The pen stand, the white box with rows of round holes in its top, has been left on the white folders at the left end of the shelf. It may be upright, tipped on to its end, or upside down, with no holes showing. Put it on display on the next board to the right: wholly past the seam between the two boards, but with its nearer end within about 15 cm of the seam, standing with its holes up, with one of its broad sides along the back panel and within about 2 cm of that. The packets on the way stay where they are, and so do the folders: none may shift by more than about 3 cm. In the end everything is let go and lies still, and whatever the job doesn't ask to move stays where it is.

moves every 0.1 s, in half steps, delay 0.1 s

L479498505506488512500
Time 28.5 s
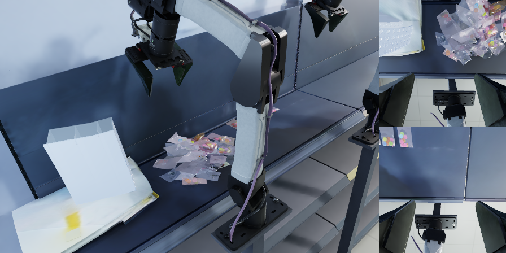C530 R619574530471587540581501558087 L475573427470586541581500558087

L460496511511478523500
L450500508517466532500
L449492505522460541500
L451492499526456546500
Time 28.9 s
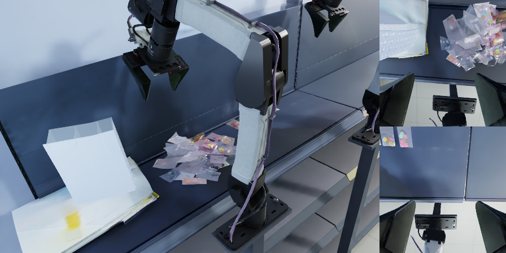C530 R619574530471587540581501558087 L471578428462584539576504565087

L450492498526452549500
L448496497528450550500
L445498497528450550500
L446496496531450549500
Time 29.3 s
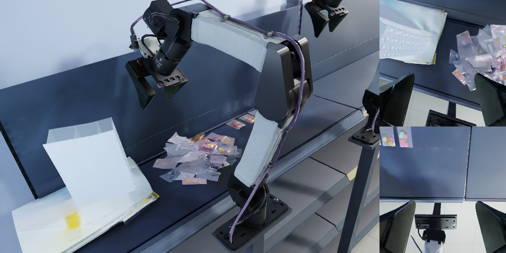C530 R619574530471587540581501558087 L467584426441573534561512578087

L446492493533450551500
L449488493533450551500
L451486492534450552500
L453486490535450550500
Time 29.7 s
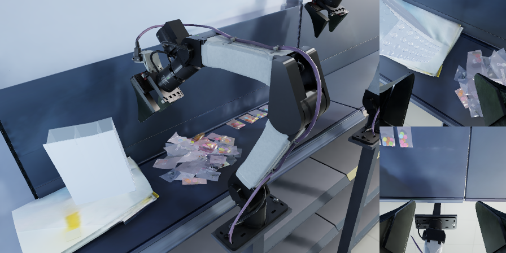C530 R619574530471587540581501558087 L462591425423559526542516589087

L455486487535450550500
L457484484536450549500
L460482484538450550500
L464484481538452550500
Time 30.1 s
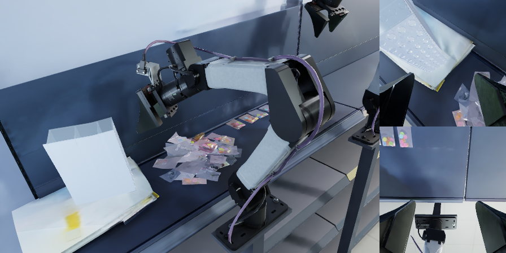C530 R619574530471587540581501558087 L457597423410542513521515597087

L466486478539452548500
L469488478539454545500
L471492479536454543500
L474498481532458538500
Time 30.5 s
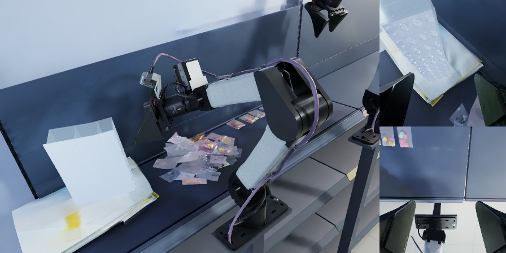C530 R619574530471587540581501558087 L453601420403524499500507600087

L480502480531460535500
L482500480529464531500
L487498481526470526500
L490496483521476522500
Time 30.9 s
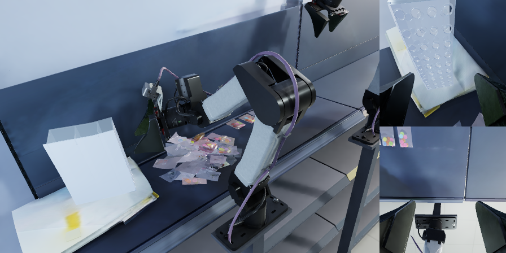C530 R619574530471587540581501558087 L450606417402513484484499599087

L495490486517482517500
L498496489510486510500
L500498490504490505500
L500508490499492502500
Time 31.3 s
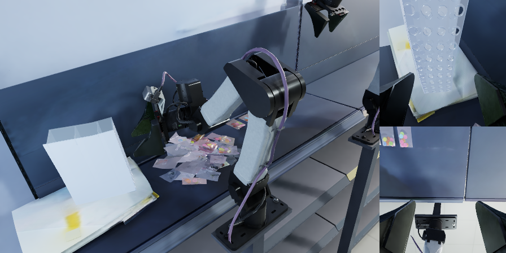C530 R619574530471587540581501558087 L449607416403508478477491597087

L500514493497494500500
L501518491496494499500
L501514488496494499500
L503508490497494500500
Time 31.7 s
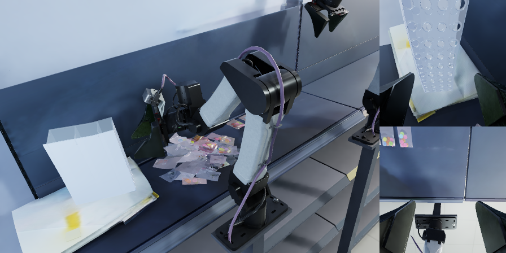C530 R619574530471587540581501558087 L449609416403508477476492597087

L501502491
L501500491
L501502491
L501502491
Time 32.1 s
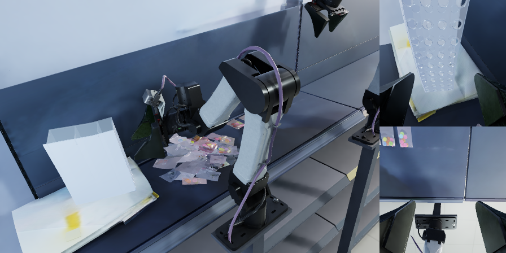C530 R619574530471587540581501558087 L448609416403508477476492597087

L501502491
L502500494
hold
hold
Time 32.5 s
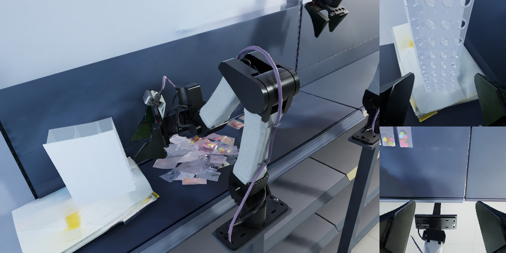C530 R619574530471587540581501558087 L449610415404508475474493596087

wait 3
L494496498
L488492496500502503500
L483492493
L479494492501502506500
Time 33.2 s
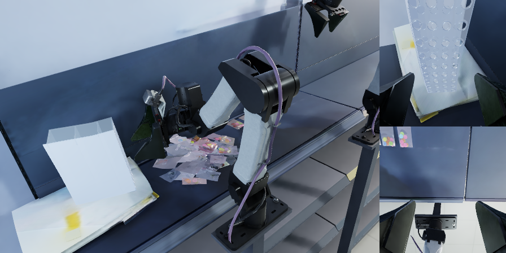C530 R619574530471587540581501558087 L448609414404507474473493596087

L469500495
L462502502500508503500
L454502506500510500500
L447498511502512501500
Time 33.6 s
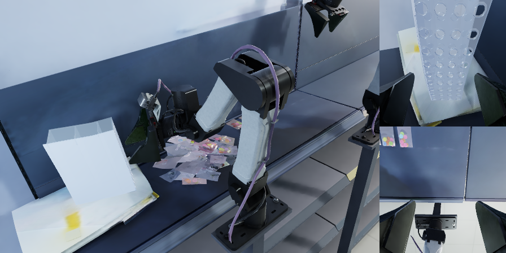C530 R619574530471587540581501558087 L445610411405506471471494595087

L435496512503514502500
L428488514505514504500
L437480516506512505500
L444476516506510505500
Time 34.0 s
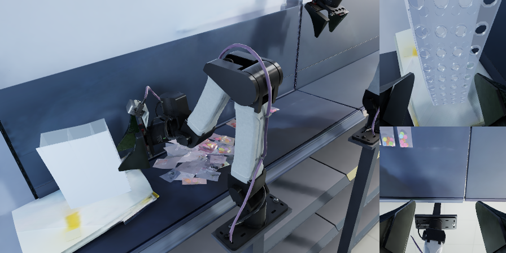C530 R619574530471587540581501558087 L437613409404507472472497596087

L449476515505510506500
L449478513505508506500
L456480513505508506500
L463478510506506505500
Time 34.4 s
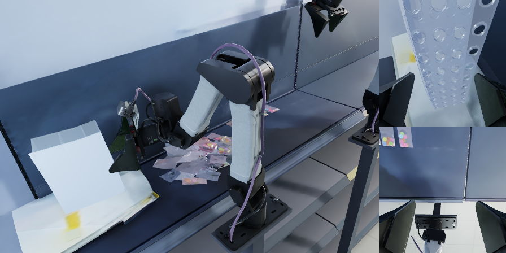C530 R619574530471587540581501558087 L432613408404508473473497596087

L467478508506504505500
L468478504505502506500
L469482502506502505500
L470484501505502504500
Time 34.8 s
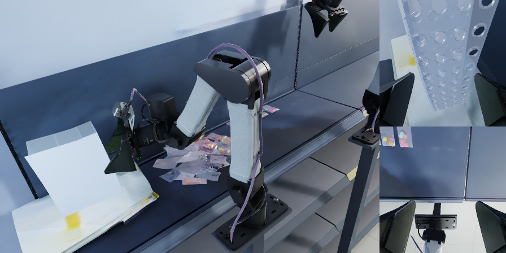C530 R619574530471587540581501558087 L429613407404508472472496596087

L472482502505502504500
L475482507505502504500
L477484511504504505500
L481484513504504505460
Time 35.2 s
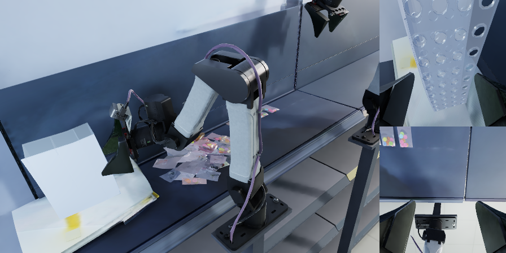C530 R619574530471587540581501558087 L428613406405508471471496596087

L482484512505504504460
L483482510505504504460
L483482510505504504460
L483482510505504504460
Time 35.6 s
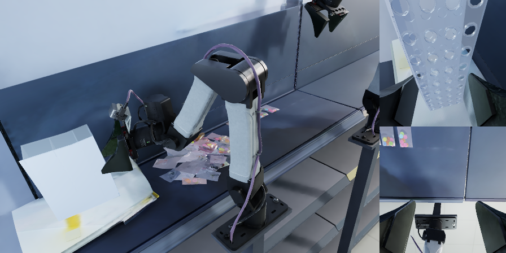C530 R619574530471587540581501558087 L427613406404507472472496596054

L490488507503502502462
L495498504502502501470
L498500503500502500485
L498502503
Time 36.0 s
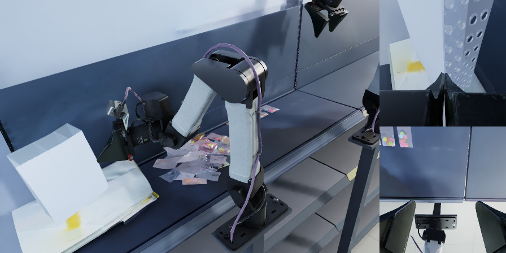C530 R619574530471587540581501558087 L426611406404506472472494596000

L498500503
hold
hold
hold
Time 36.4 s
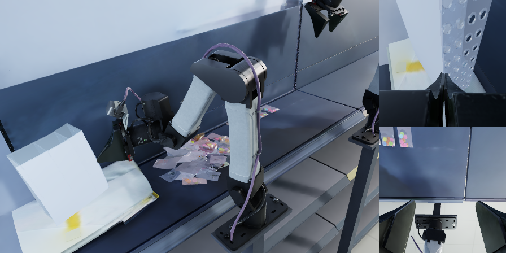C530 R619574530471587540581501558087 L425611407404506473472494596000

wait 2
L500500500500500500540
L500500500500500500540
L500500500500500500540
L500500500500500500540
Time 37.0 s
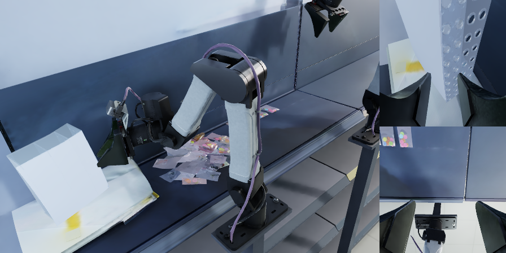C530 R619574530471587540581501558087 L425611407404506473472494596041

L500500500500500500540
L500500500500500500527
L500500500500500500507
hold
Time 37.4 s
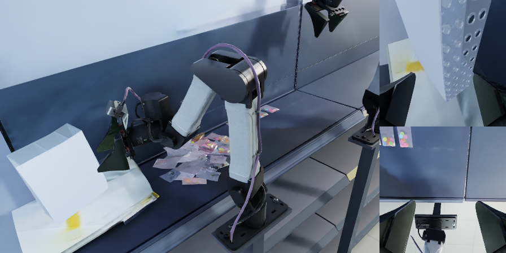C530 R619574530471587540581501558087 L425611407404506473472494596085

hold
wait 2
L496498502499492502500
L490498503499484502500
L485498507499480504500
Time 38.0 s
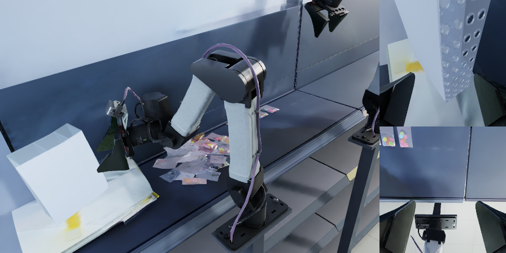C530 R619574530471587540581501558087 L424611407404506472472494596086

L489496505499476504500
L493496507499476504500
L493492510498476506500
L493492507498476506500
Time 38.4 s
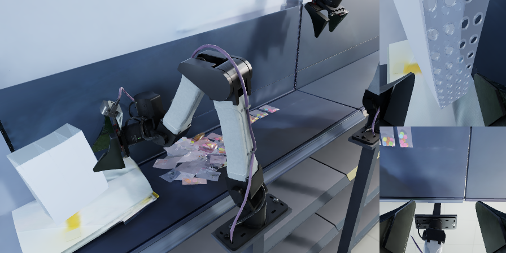C530 R619574530471587540581501558087 L420612409407505464464495593086

L493494503498478506500
L501494498499482504500
L502492497499484504500
L500494497499486504500
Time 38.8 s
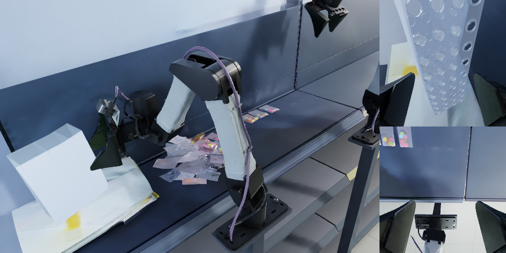C530 R619574530471587540581501558087 L418611410410503456456495590086

L500496500499488502500
L498500499499488502500
L497498498499488502500
L498502496497488500500
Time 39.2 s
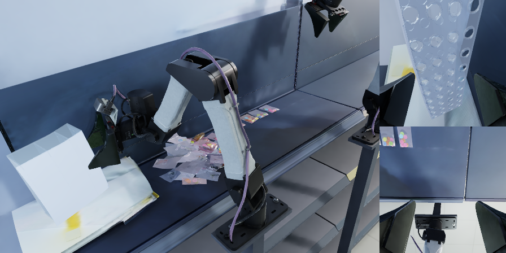C530 R619574530471587540581501558087 L416611410412502453453494588086

L501504496497490500500
L506502495499492502500
L508500496500494500500
L510498497
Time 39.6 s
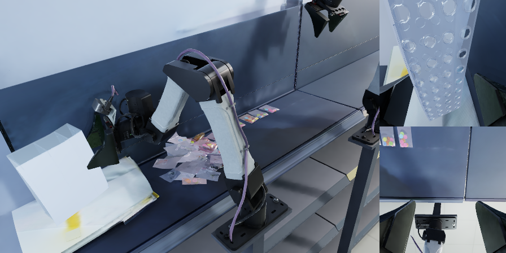C530 R619574530471587540581501558087 L415611410413502451451495587086

L510498497
L510500497
L507498497
L505498496
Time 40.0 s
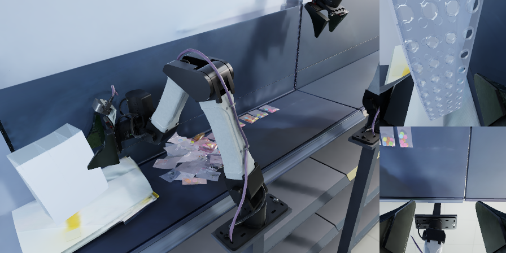C530 R619574530471587540581501558087 L415611410413502450450495586086

L504500498
hold
hold
hold
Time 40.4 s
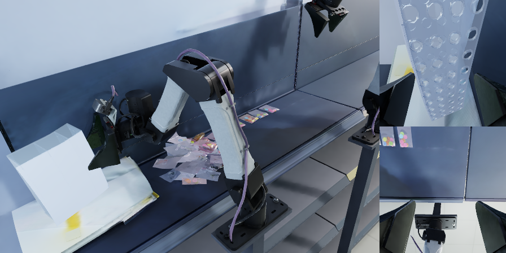C530 R619574530471587540581501558087 L415611409414502449449495586086

hold
L492498497498498499500
L484498491498494499500
L475496480498488499500
L472500470497484498500
L470510456496478495500
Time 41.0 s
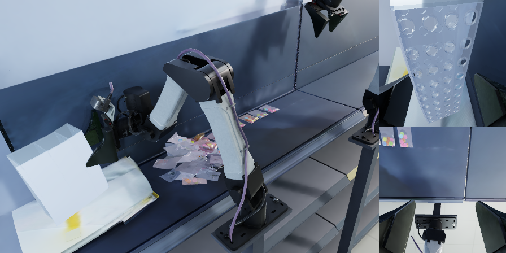C530 R619574530471587540581501558087 L414608409415501447447492585086

L471516455495476494500
L480518466495482494500
L484518471495484494500
L488518472495484494500
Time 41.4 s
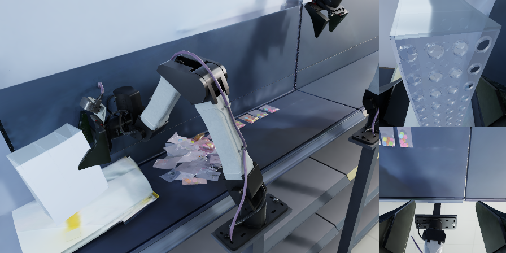C530 R619574530471587540581501558087 L410607404421500439439492579086

L487516473495486494500
L489516475495486494500
L490516473496484492500
L490518476494486491500
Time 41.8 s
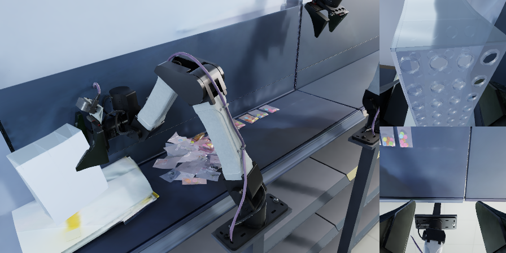C530 R619574530471587540581501558087 L409607402424500435435491575086

L488518476495486494500
L485520477496488495500
L484520481496490495500
L489516485496494495500
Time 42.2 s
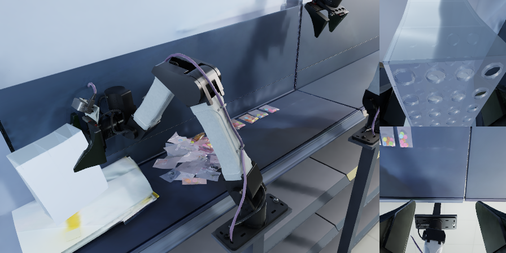C530 R619574530471587540581501558087 L407606400428501431431492572086

L494518488496496495500
L495520489495496494460
L495520489495496494460
L495520489496496495460
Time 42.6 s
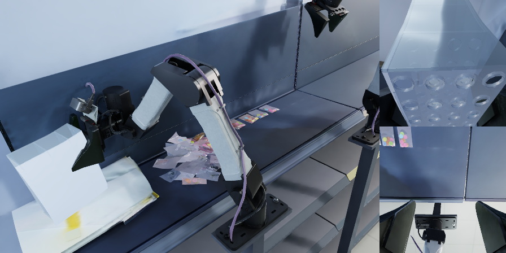C530 R619574530471587540581501558087 L407606399430500429429493570071

L491520496498502496460
L492518494500502497460
L495518494500500497460
L495518496
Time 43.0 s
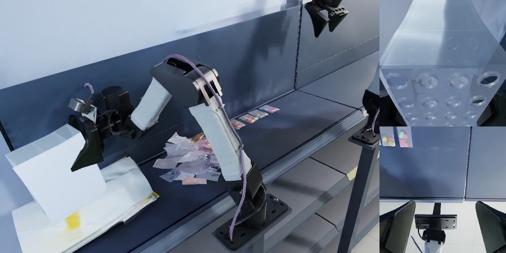C530 R619574530471587540581501558087 L407606399430500428428494569069

L498518499
L499516502
L499516502
L499516502
L499516502
L499516502
L500516503
R485494504512496501500 L510502500497504493490
R470490511523492502500 L518486498495504489490
R446486500536482504500 L530466502501512491490
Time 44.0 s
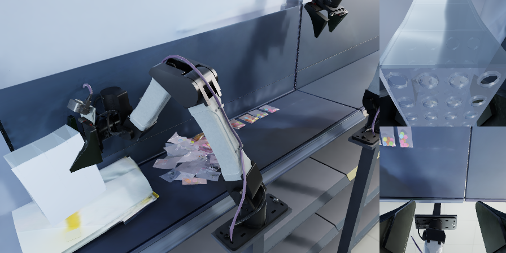C530 R617575530470587539580501560087 L406606398431500428428494569069

R435476490548478505500 L543446506507520493490
R431468480553474509500 L559438511518530498490
R430464481555474510500 L568432519529538504490
R428468483553476511500 L575428522540542509490
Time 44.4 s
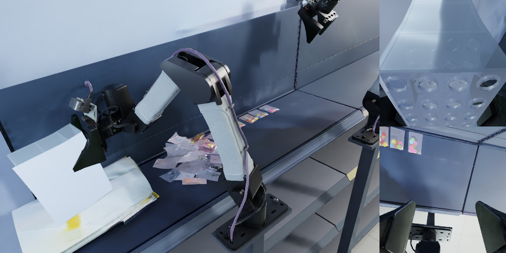C530 R607576524462580546568491572087 L411605397425507434434498575069

R427472484552476510500 L578424529547544514490
R427472484553476511500 L580424533551544515490
R428468483554476514500 L579424535553542516490
R428464480554474514500 L579428535554540514490
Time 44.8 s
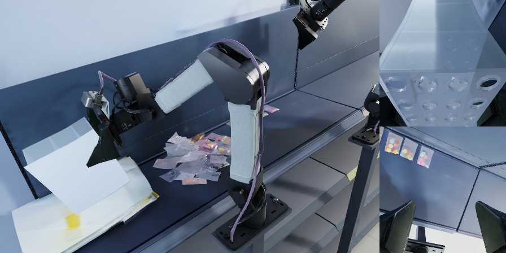C530 R595577516451570552554477581087 L422602399414520453450486585069

R426458479554474517500 L579432535555538513490
R423458477553474519500 L577434536555538513490
R426460473553474519500 L575434537557538514490
R426456469552474520500 L573432538558536512490
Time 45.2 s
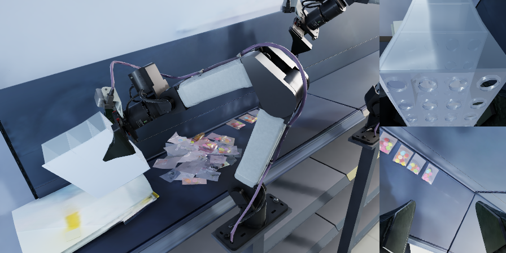C530 R583578508438558553537461585087 L433599401409531474464469588069

R426454466551476522500 L571430539559536513490
R448450483539486521500 L548430532547526517490
R450450481539486521500 L548430530549524518490
R446450476541484522500 L549426531552524517490
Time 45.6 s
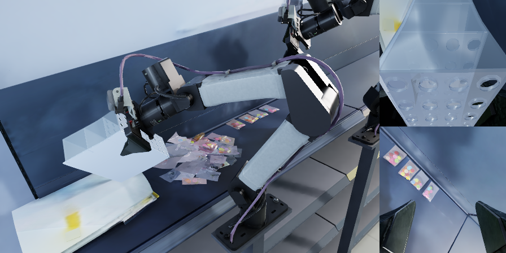C530 R573578501427546551523447581087 L443599406408540495475454585069

R455460477533486519500 L540424526546520521490
R451460469533484519500 L542412530550522524490
R446458466536482521500 L543408536554524524490
R453464469532486518500 L535412533547520524490
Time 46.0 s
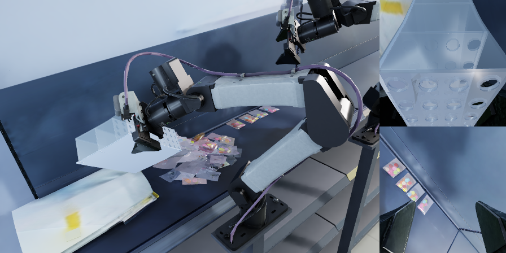C530 R565577495420536548516436575087 L450599408410544509480443580069

R448470463533482516500 L537408537551522525490
R442468461537482517500 L541406542554524524490
R453470466530486517500 L533408536548520525490
R449472458533484516500 L538402540553522526490
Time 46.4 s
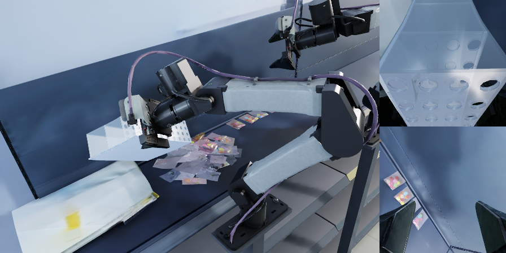C530 R558577487413527541508426566087 L456597411413544523484432571069

R447468454534482517500 L539396545556526525490
R455468463530486517500 L533400539550522526490
R453472456531484515500 L536394543553524526490
R450470449533480516500 L539392548557526527490
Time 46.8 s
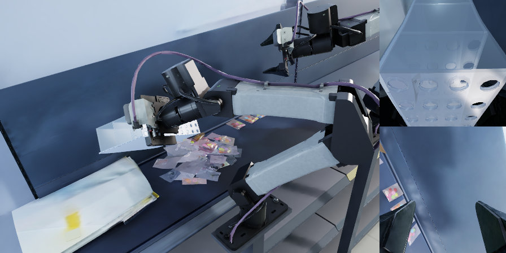C530 R550577480408520534502417555087 L461595415417542536487422561069

R457472454527482517500 L534396542552522527490
R454478447531480515500 L536390546553526529490
R450476439533476516500 L536380549557528531490
R455474443527478514500 L533380543554524534490
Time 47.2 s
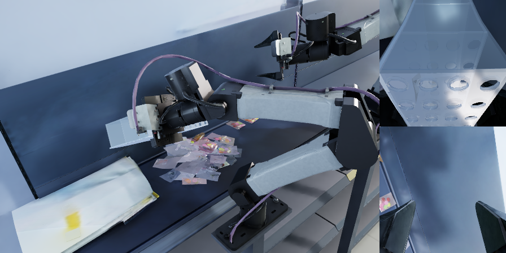C530 R544577473405514528499409542087 L466595419422541548486414550069

R452478436529476514500 L536372546559526535490
R450476432531474515500 L538364547560528536490
R457474440527476514500 L534366542556524538490
R456472431528474516500 L538364543557526537490
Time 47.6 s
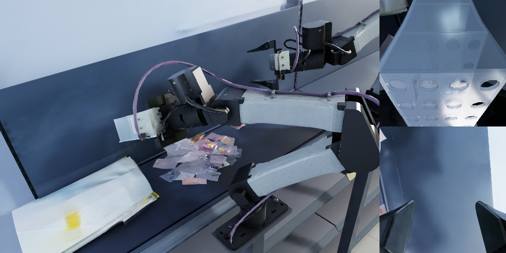C530 R537579464402511519495404528087 L470594424428536559485408537069

R454464427530474517500 L542362540559528538490
R456462431527476517500 L543364539556528538490
R458458432524478518500 L543368536552526537490
R463446441518480520500 L542372530549524538490
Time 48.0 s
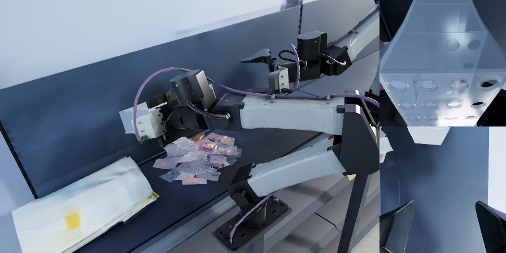C530 R531583455401511509490401512087 L472591428433529568484404524069

R465440445515482521500 L542374528546522538490
R469444451510484520500 L542380523543522539490
R474450457509486519500 L542382520541520539490
R480454466505488516500 L538384515535516540490
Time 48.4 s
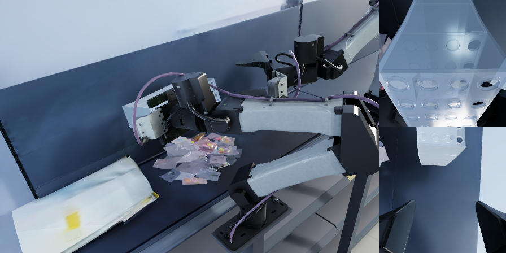C530 R527582449400509503491400503087 L474589430437523574482403515069

R482456470503490517500 L537388514532514541490
R482456470501492516500 L535394513531514539490
R482458467499492514500 L533400512529514538490
R482462467498492513500 L532404511529512538490
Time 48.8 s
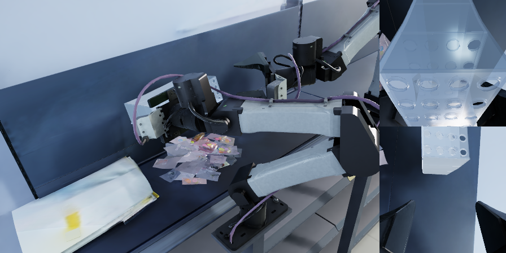C530 R525582447400508500492400499087 L475588432438521576482402513069

R482462470498492513500 L532404511527512537490
R484464474498492513500 L532402511527512537490
R486464478498494513500 L530398509528512540490
R490462480497494515500 L529398508528510540490
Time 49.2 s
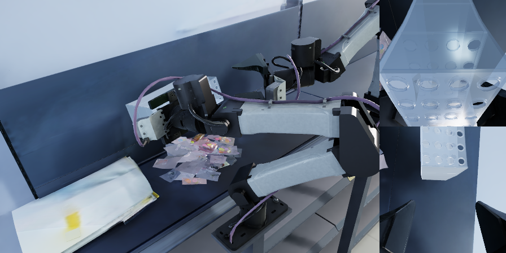C530 R524583445400509499491400498087 L475589432439521577481402512069

R491460481497494515500 L529398508528510540490
R493458483497494515500 L530400507526510539490
R493458483495496514500 L528398506526510539490
R493464485496496512500 L524402505525508538490
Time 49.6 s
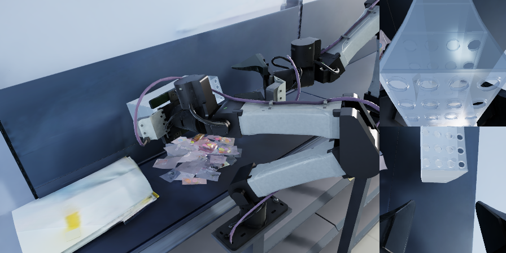C530 R524582444400507498493400498087 L477588432440519578483402511069

R494474491496498509500 L516416505523506534490
R497490498 L508434503517504527490
L500450500512500521490
L497464498508498516490
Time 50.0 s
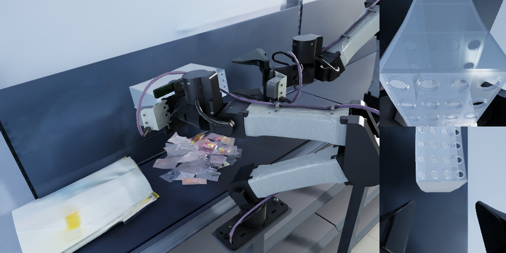C530 R523577443400502496498400500087 L480580433442507581493400504069

L497474498506498512490
L497482498504498508490
L497490498
L497496498
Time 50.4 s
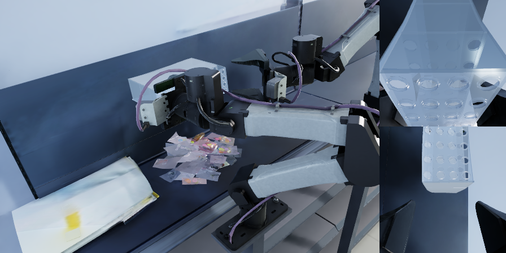C530 R523577443400502496498400500087 L480577433442502581498400501069

hold
hold
hold
R499506502499496494500
R499508502494492491500
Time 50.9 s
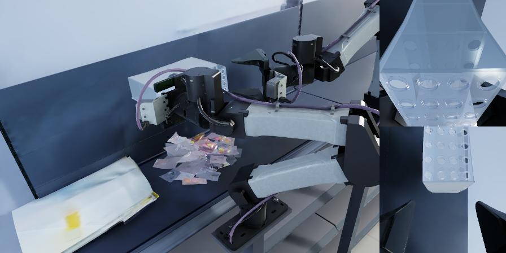C530 R523577442400502496498400500087 L479576433442501581499400500069

R500502510494492491500
R503494517493496493500
R504492522494500495500
R506488522495500496500
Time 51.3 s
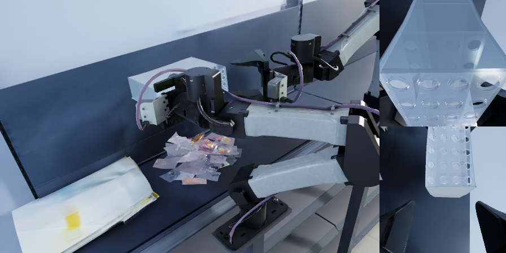C530 R522578441400504492496400500087 L479576433442501581499400500069

R508488516
R509488514
R511486515
R510484517
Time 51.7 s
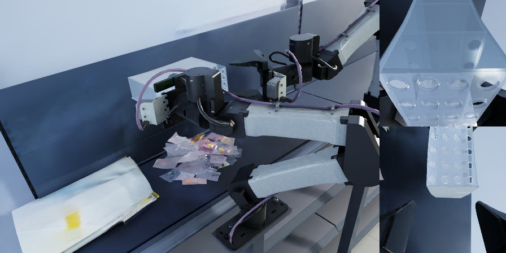C530 R522579442401506491494400501087 L479576433442501581499400500069

R509484514
R507486510
R505492504
hold
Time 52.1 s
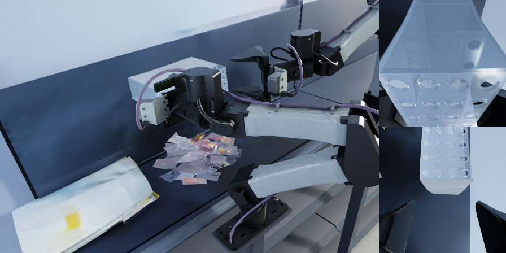C530 R523576444400505492495400502087 L479576433442501581499400500069

R500504500
hold
hold
hold
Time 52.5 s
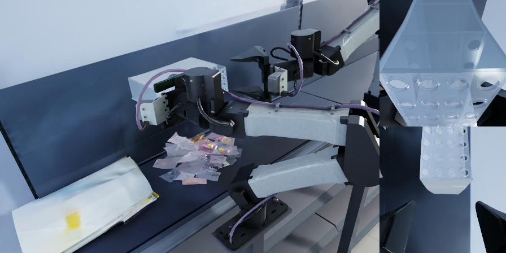C530 R523576444400506492494400503087 L480576433442501581498400500069

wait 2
L511498508500504500490
L520498517500510500490
L536498526499518502490
L545496533500522503490
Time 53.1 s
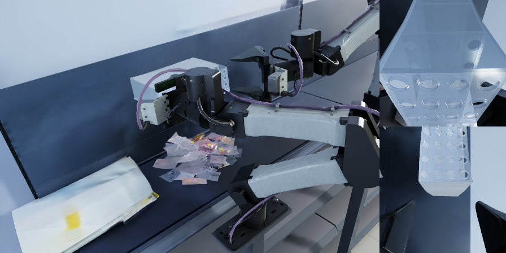C530 R523576444400506492494400503087 L481577435444502583498400501069

L556496535500526503490
L560496536500528503490
L563496533500528503490
L561496529502526501490
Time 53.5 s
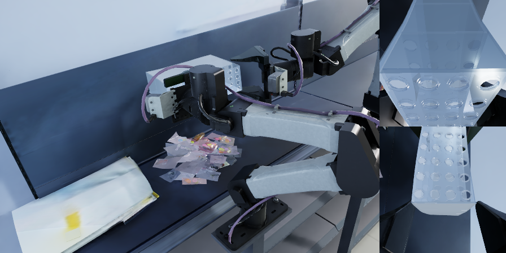C530 R523576444400506492494400503087 L490577441457502590498400501069

L546496521502520501490
L538496515502516501490
L531496512502514501490
L531496512502514501490
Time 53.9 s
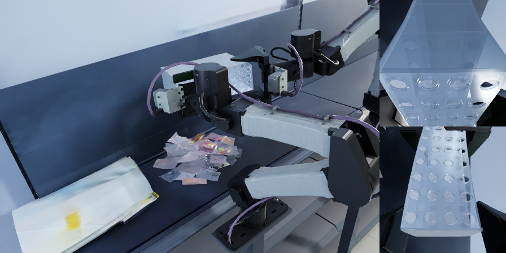C530 R523576444400506492494400503087 L498577444468502595498400501069

L527496510502512501490
L520496507502508501490
L518496506502506501490
L518496506502506501490
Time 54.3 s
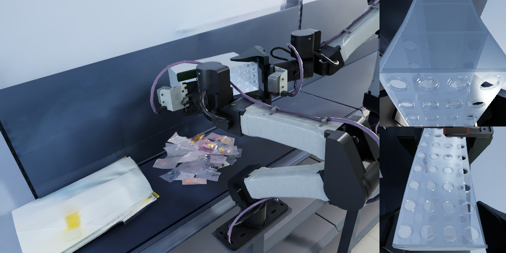C530 R523576444400506492494400503087 L502577446473502596498400501069

L520496507502508501490
L518496506502508501490
L512496504
L510496503
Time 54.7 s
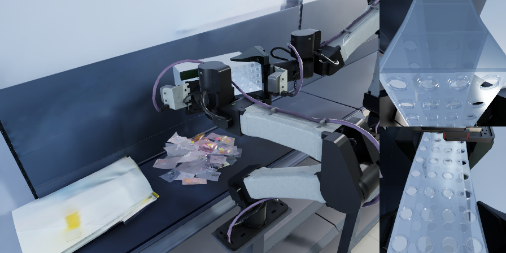C530 R523576444400506492494400503087 L504577447477502597498400502069

L506496502
R500500500500500500460 L504496501
R500500500500500500460 L504496501
R500500500499500502460 L504498501
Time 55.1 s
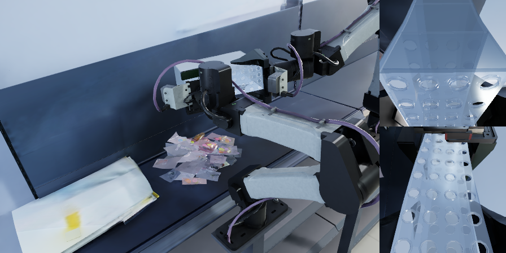C530 R523577444401506492493400502071 L505577447478502597497400501069

R500498500499500502460
R500498500499500502460
R500498500499500502460
hold
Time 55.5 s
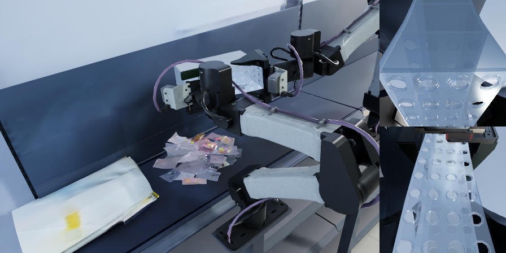C530 R523577444401506492493400502070 L505576447478502597497400501069

hold
hold
hold
L500500500499502504518
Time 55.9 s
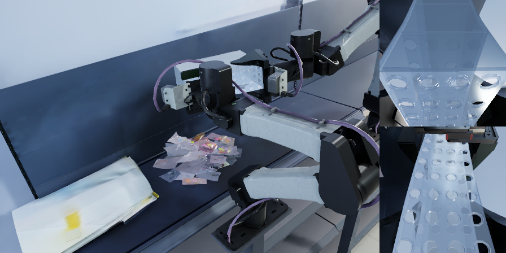C530 R523577444401506492493400502070 L505576447477502597497400501069

L500498500499502504518
L502500501499502504517
L499512502
R500496500 L499512502495500494500
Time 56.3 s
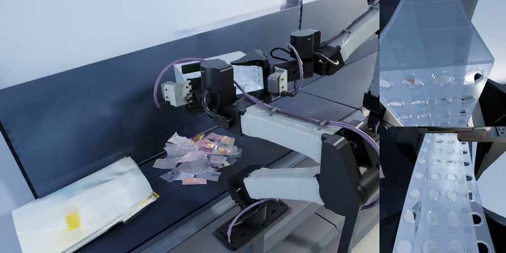C530 R523577444401507492493400504070 L506575447478498598502400499087

R500496500 L497510500495500494500
R500496500 L497510500496500495500
L503514500495502494500
L507518500493506490500
L517522483491508489500
R500496500 L523526465489510487500
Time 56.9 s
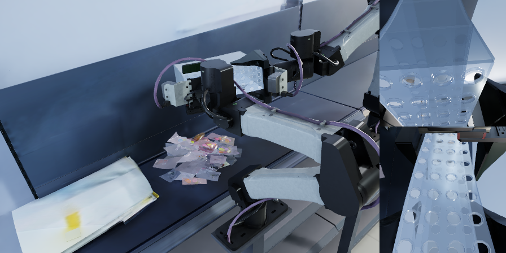C530 R523577444401507492493400504070 L506575447479499598502400499087

R498494499 L521526454489506487500
R497494500 L519524450491504489500
R500494507500506503490 L516524457492506487500
R501496516499510502490 L514524463492506487500
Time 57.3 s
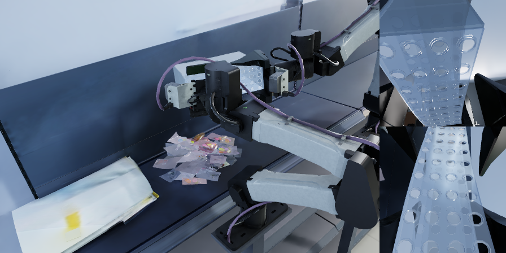C530 R523577443401506490494400504070 L509574439481497598504400498087

R524498532493524503490 L519526467492508484500
R548500547486536505490 L525526469490512483500
R572504557481544506490 L526526467491512481500
R591500566478548506490 L527520466495512484500
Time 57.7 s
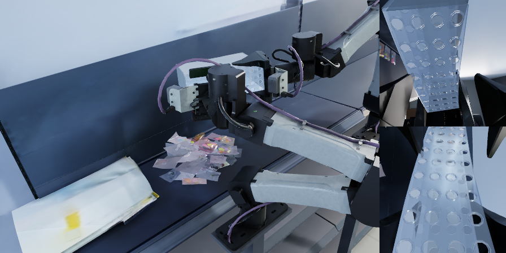C530 R525579445400505496495400507070 L511574434483498599504400499087

R590490567479548509490 L526514467496512485500
R591474561475546514490 L520520472494510481500
R593466555474544518490 L513524475494508478500
R593468552474540518490 L510524475494504478500
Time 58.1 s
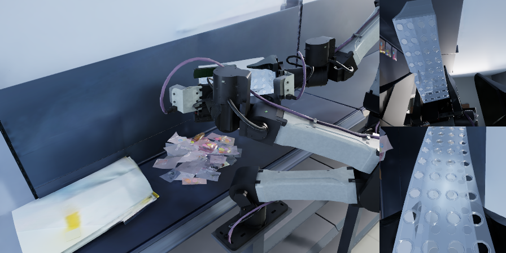C530 R537583453402507516495401513070 L514573428485496599508400498087

R592476557474542518490 L497522480495498479500
R591484561474542518490 L485520484496490478500
R581488556477538515490 L481520489499488477500
R582492557478538514490 L483520493499492477500
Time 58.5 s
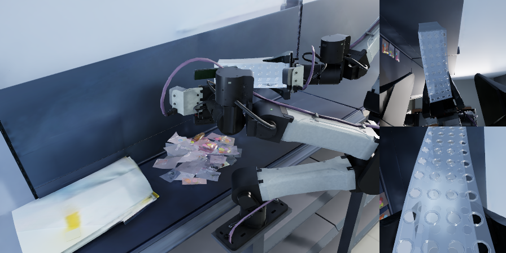C530 R549582460406504533504402522070 L513573425482497598509400499087

R583496560478540514490 L490520497499496477500
R576502552480536510490 L490522500499498477500
R576510555481538509490 L488522499499496477500
R578514556483538507490 L488520499500496476500
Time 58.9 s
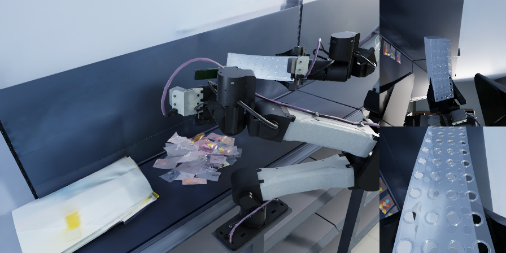C530 R559581469413501548515406530070 L513573425481497598510401499087

R570518550486532505490 L488520499500496476500
R573522556488534503490 L488520499499496477500
R574526561486536502490 L488520499500496480500
R565526554490532500490 L490518500499496484500
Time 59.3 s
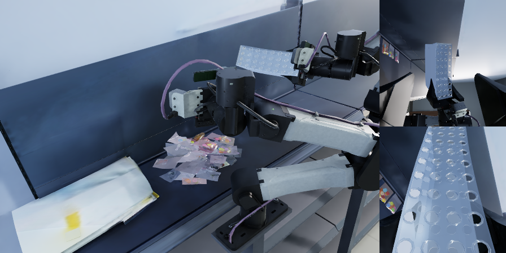C530 R568581476421499561527410535070 L512573425480498598506400499087

R569528562491536499490 L490514500500498490500
R574534566491540499490 L493510500500498493500
R565534557494534495490 L494508501
R568536559494536495490 L496504499
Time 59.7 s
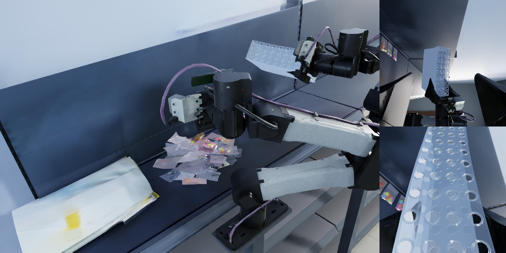C530 R577582484431499573540416537070 L512575424480499598500400499087

R570536563494536495490
R560536553495532494490
R565538560495534494490
R567540561494536495490
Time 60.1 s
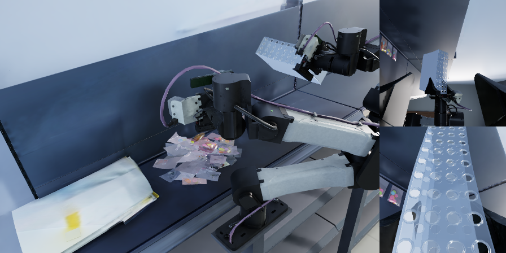C530 R585584493444500583551422535070 L511575424479500598499400499087

R560540551496530492490
R565538554496534495490
R568540556495536496490
R560536551497532493490
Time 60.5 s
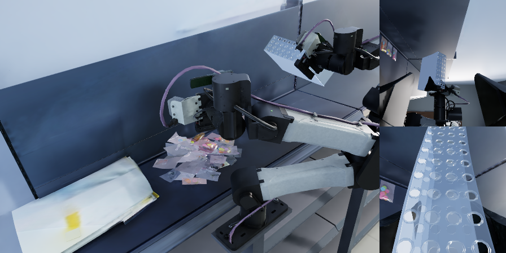C530 R592586502457501590562427530070 L511575424479500598499400499087

R565536554495534496490
R566536555494534498490
R558534547494530495490
R559536548494530498490
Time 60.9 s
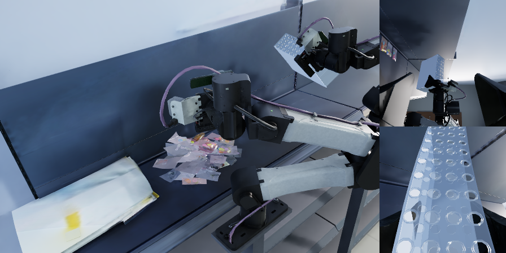C530 R601589512474502597572433520070 L511575424479500598499400499087

R557538551493530500490
R550534544494524498490
R553532546493528503490
R551534549493526507490
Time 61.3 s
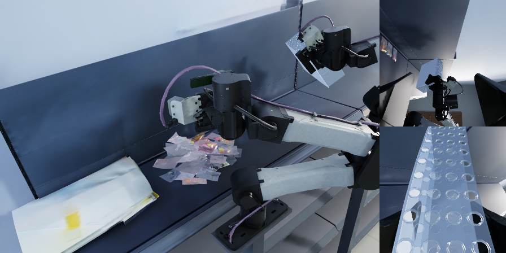C530 R609591520492503600579439508070 L511575424479500598499400499087

R540532541492520504490
R543534546493524507490
R541536552493526513490
R532532545493520510490
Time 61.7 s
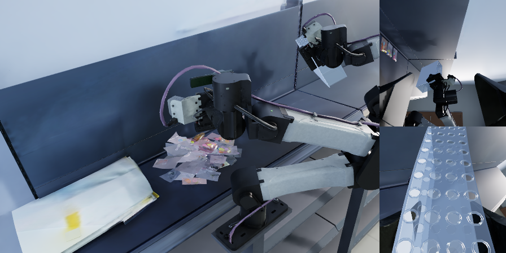C530 R617592528507504600584446497070 L511575424479499598500400499087

R538526550497524515490
R536520553499524522490
R529518548500520520490
R535514555504524522490
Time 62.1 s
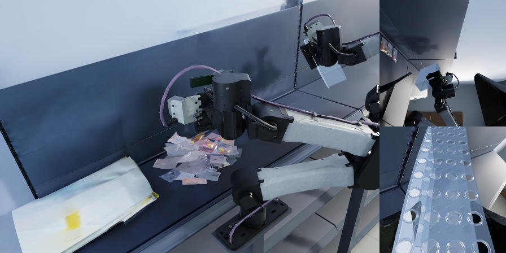C530 R625596537522506597586452484070 L511575424479499598500400499087

R533504561509524529490
R526500556510522527490
R530496561513524529490
R528488567518524533490
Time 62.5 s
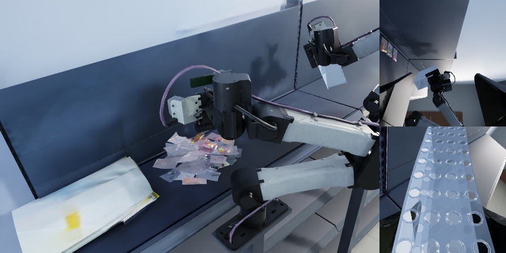C530 R632600545535507593586459471070 L511575424479499598500400499087

R522484565518520533490
R530486568521522532490
R527488572524522532490
R525490568523522529490
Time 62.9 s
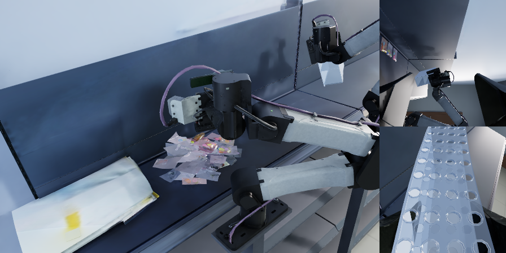C530 R639601554547506588585471457070 L511575424479499598500400499087

R527492572526522529490
R531490574531522529490
R525486565527518527490
R527488569530518527490
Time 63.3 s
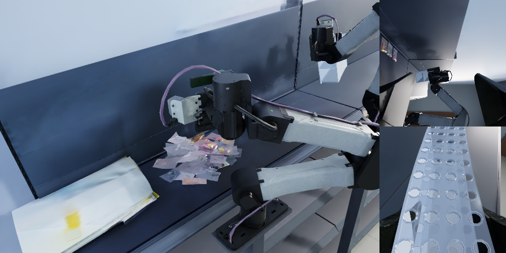C530 R646604564558505581580482443070 L511575424479499598500400499087

R528488574532520528490
R519488563528514523490
R522496562526516522490
R523500564528516520490
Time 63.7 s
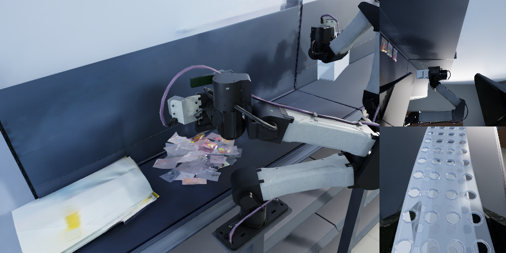C530 R651605573566502575575494434070 L511575424479499598500400499087

R514518569524514518490
R505532558518510513490
R495528538513504509490
R493522527511504508490
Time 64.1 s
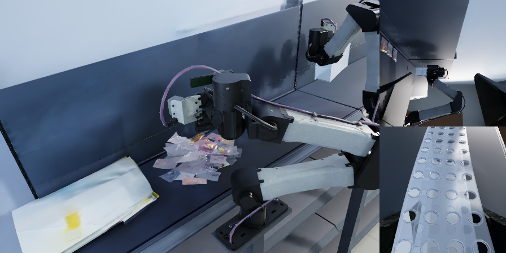C530 R654610581570501572572500430070 L511575424479499598500400499087

R495514521513504509490
R493512520511502508490
R497514515510502507490
R496514512507504507490
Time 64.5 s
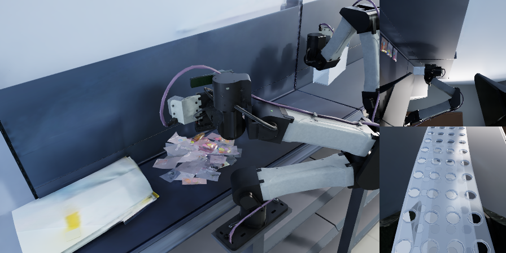C530 R653614583570501572572501430070 L511575424479499598500400499087

R497514510505502506490
R499516509504502505490
R499518509504502505490
R500520507502502504490
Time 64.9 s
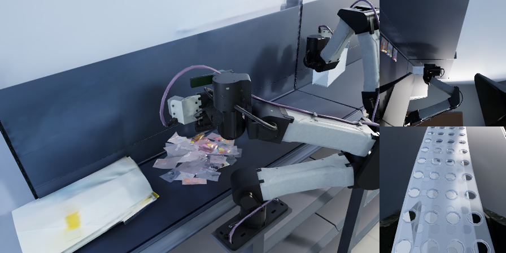C530 R653616583570501572572501430070 L511575424479499598500400499087

R498516506
R499512504502502504490
R499508504502504504490
R499508504502502504490
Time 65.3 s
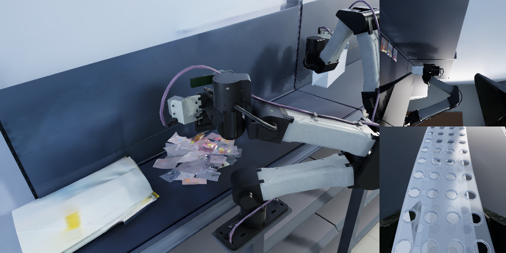C530 R653618584570501572572501430070 L511575424479499598500400499087

R499510504
R499510504
R499508504
R499502504
R500498503
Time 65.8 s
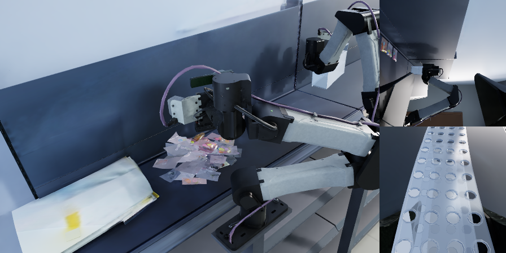C530 R653619584570501571571502430070 L511575424479499598500400499087

R500496503
hold
hold
hold
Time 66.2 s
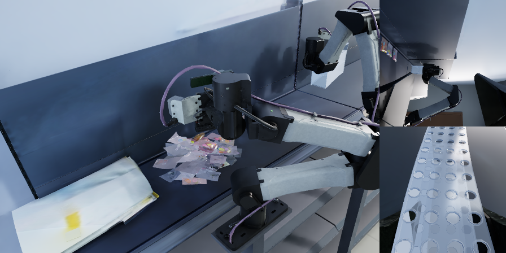C530 R653618584570501571571504430070 L511575424479499598500400499087

hold
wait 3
R501508498
R500514500
R500514500
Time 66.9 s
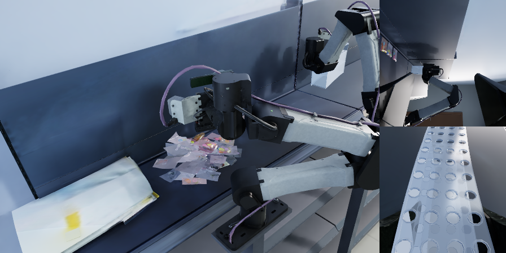C530 R653619584571501571571504429070 L511575424479499598500400499087

R501516498
R501518498
R501518498
R501522498
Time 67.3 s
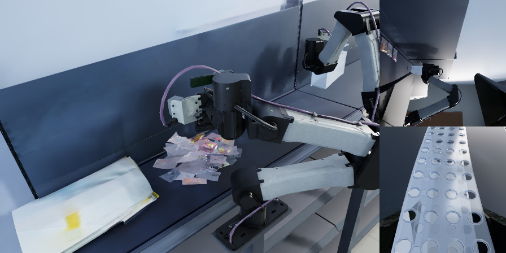C530 R653619584571501570570504429070 L511575424479499598500400499087

R500528497
R500528497
R500534497494498498490
R500540497491498499490
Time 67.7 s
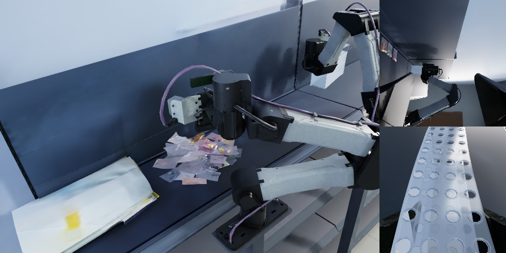C530 R653620585572500570570507429070 L511575424479499598500400499087

R500540497491498499490
R498546496490496497490
R500500500500500500490
hold
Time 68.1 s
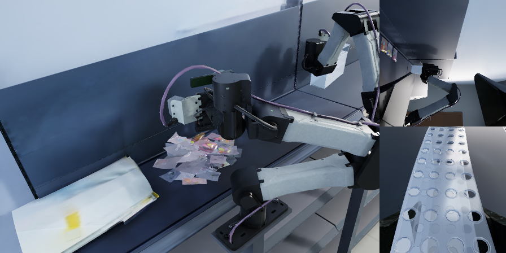C530 R653619585573499569569508428070 L511575424479499598500400499087

hold
hold
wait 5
R500502500500500500518
R500502500500500500518
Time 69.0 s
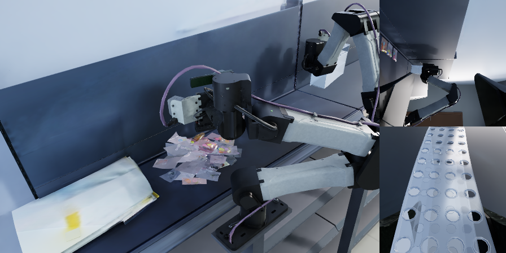C530 R653619585573499569569508428070 L511575424479499598500400499087

R500502500500500500517
R501506496
R501508496
R501508496
R501508496
R500508497496498499500
R498512499
R485526494488488499500
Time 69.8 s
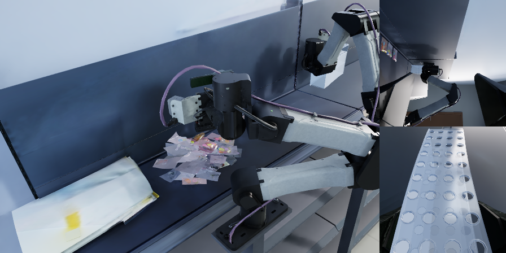C530 R653619585573498569569510428086 L511575424479499598500400499087

R471540489481478499500
R455556480474468498500
R443558476471460499500
R429542478477450501500
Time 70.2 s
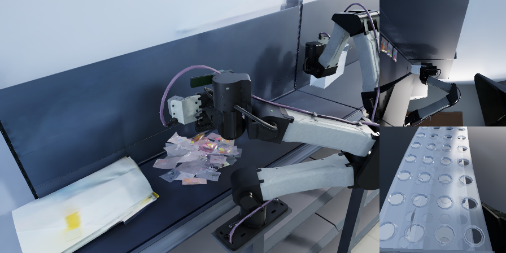C530 R652625583569503573573504431086 L511575424479499598500400499087

R424532482482444502500
R432524485489440502500
R441520487493436503500
R451520482496436502500
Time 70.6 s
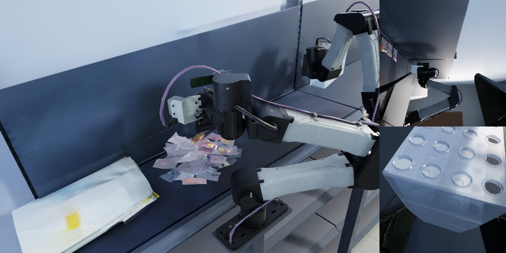C530 R644632579549512586587499450086 L511575424479499598500400499087

R457512481498436503500
R471504489499448502500
R478498496500456500500
R473494513503464500500
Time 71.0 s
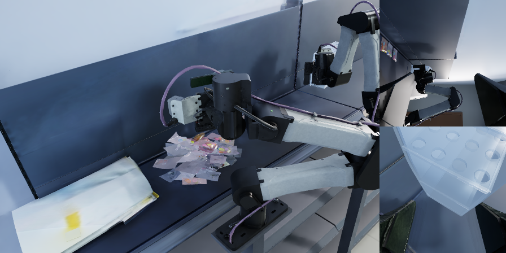C530 R640639575526519594596499473086 L511575424479499598500400499087

R472494524501468498500
R470492535502470497500
R468494544502472497500
R469496549502474497500
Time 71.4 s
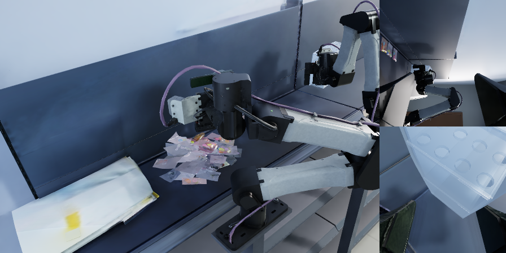C530 R639639577516520597599500484086 L511575424479499598500400499087

R474502550500476497500
R483506534498484496500
R485506524500488497500
R478502516500488497500
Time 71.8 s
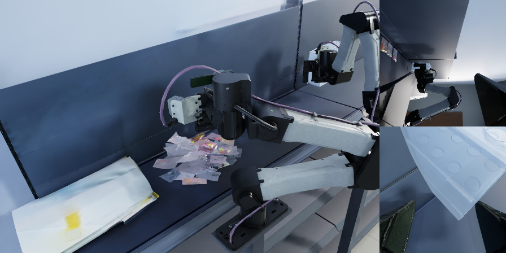C530 R639638582512519597599500488087 L511575424479499598500400499087

R479502515500488497500
R479496495500488497500
R482492474497490498500
R482484453497490498500
R487476439497490498500
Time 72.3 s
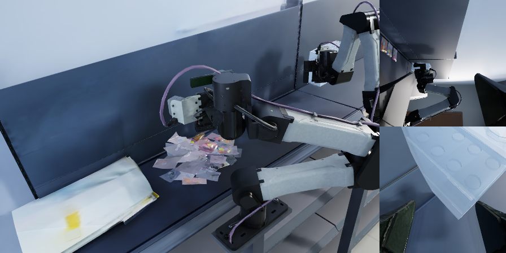C530 R639638581512520597599500488087 L511575424479499598500400499087

R485470445500490497500
R486478455500492497500
R487492463495492496500
R484488457497492498500
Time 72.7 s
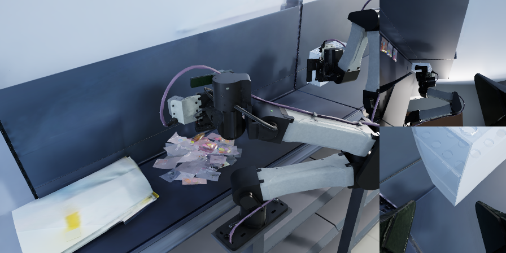C530 R639633573510519598600500490087 L511575424479499598500400499087

R485476452501492498500
R485478462501492498500
R488486479
R491502489
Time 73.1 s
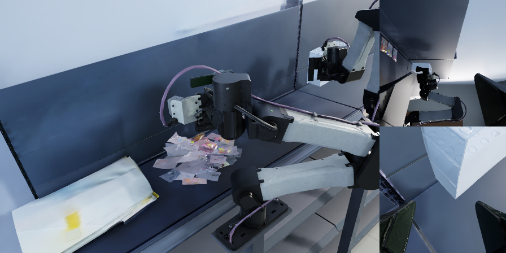C530 R638630568507517598600501492087 L511575424479499598500400499087

R491510489495496496500
R493506490
R493506490
R494504491
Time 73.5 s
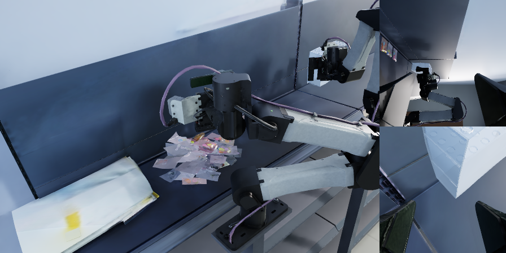C530 R638630568507518598600500493087 L511575424479499598500400499087

R496500495
R497496498
hold
hold
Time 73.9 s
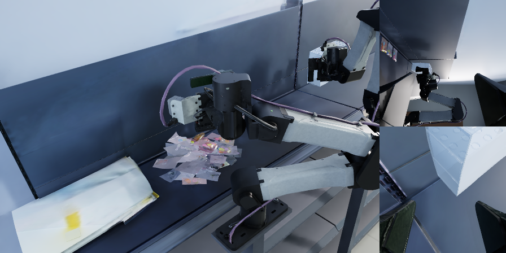C530 R637630567506519598600500494087 L511575424479499598500400499087

hold
hold
hold
hold
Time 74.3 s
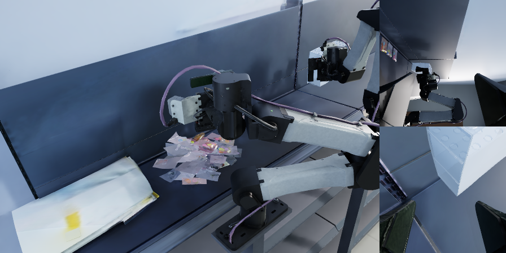C530 R637630567506519598600500494087 L511575424479499598500400499087

hold
hold
hold
hold
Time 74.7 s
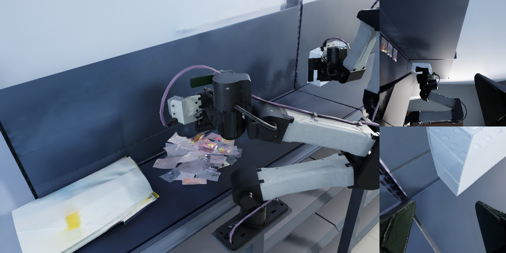C530 R637630567506519598600499494087 L511575424479499598500400499087

hold
hold
hold
hold
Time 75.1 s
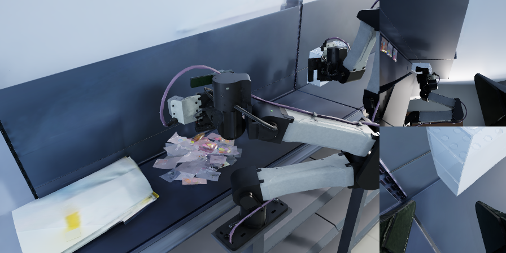C530 R637630567506519598600499494087 L511575424479499598500400499087

done
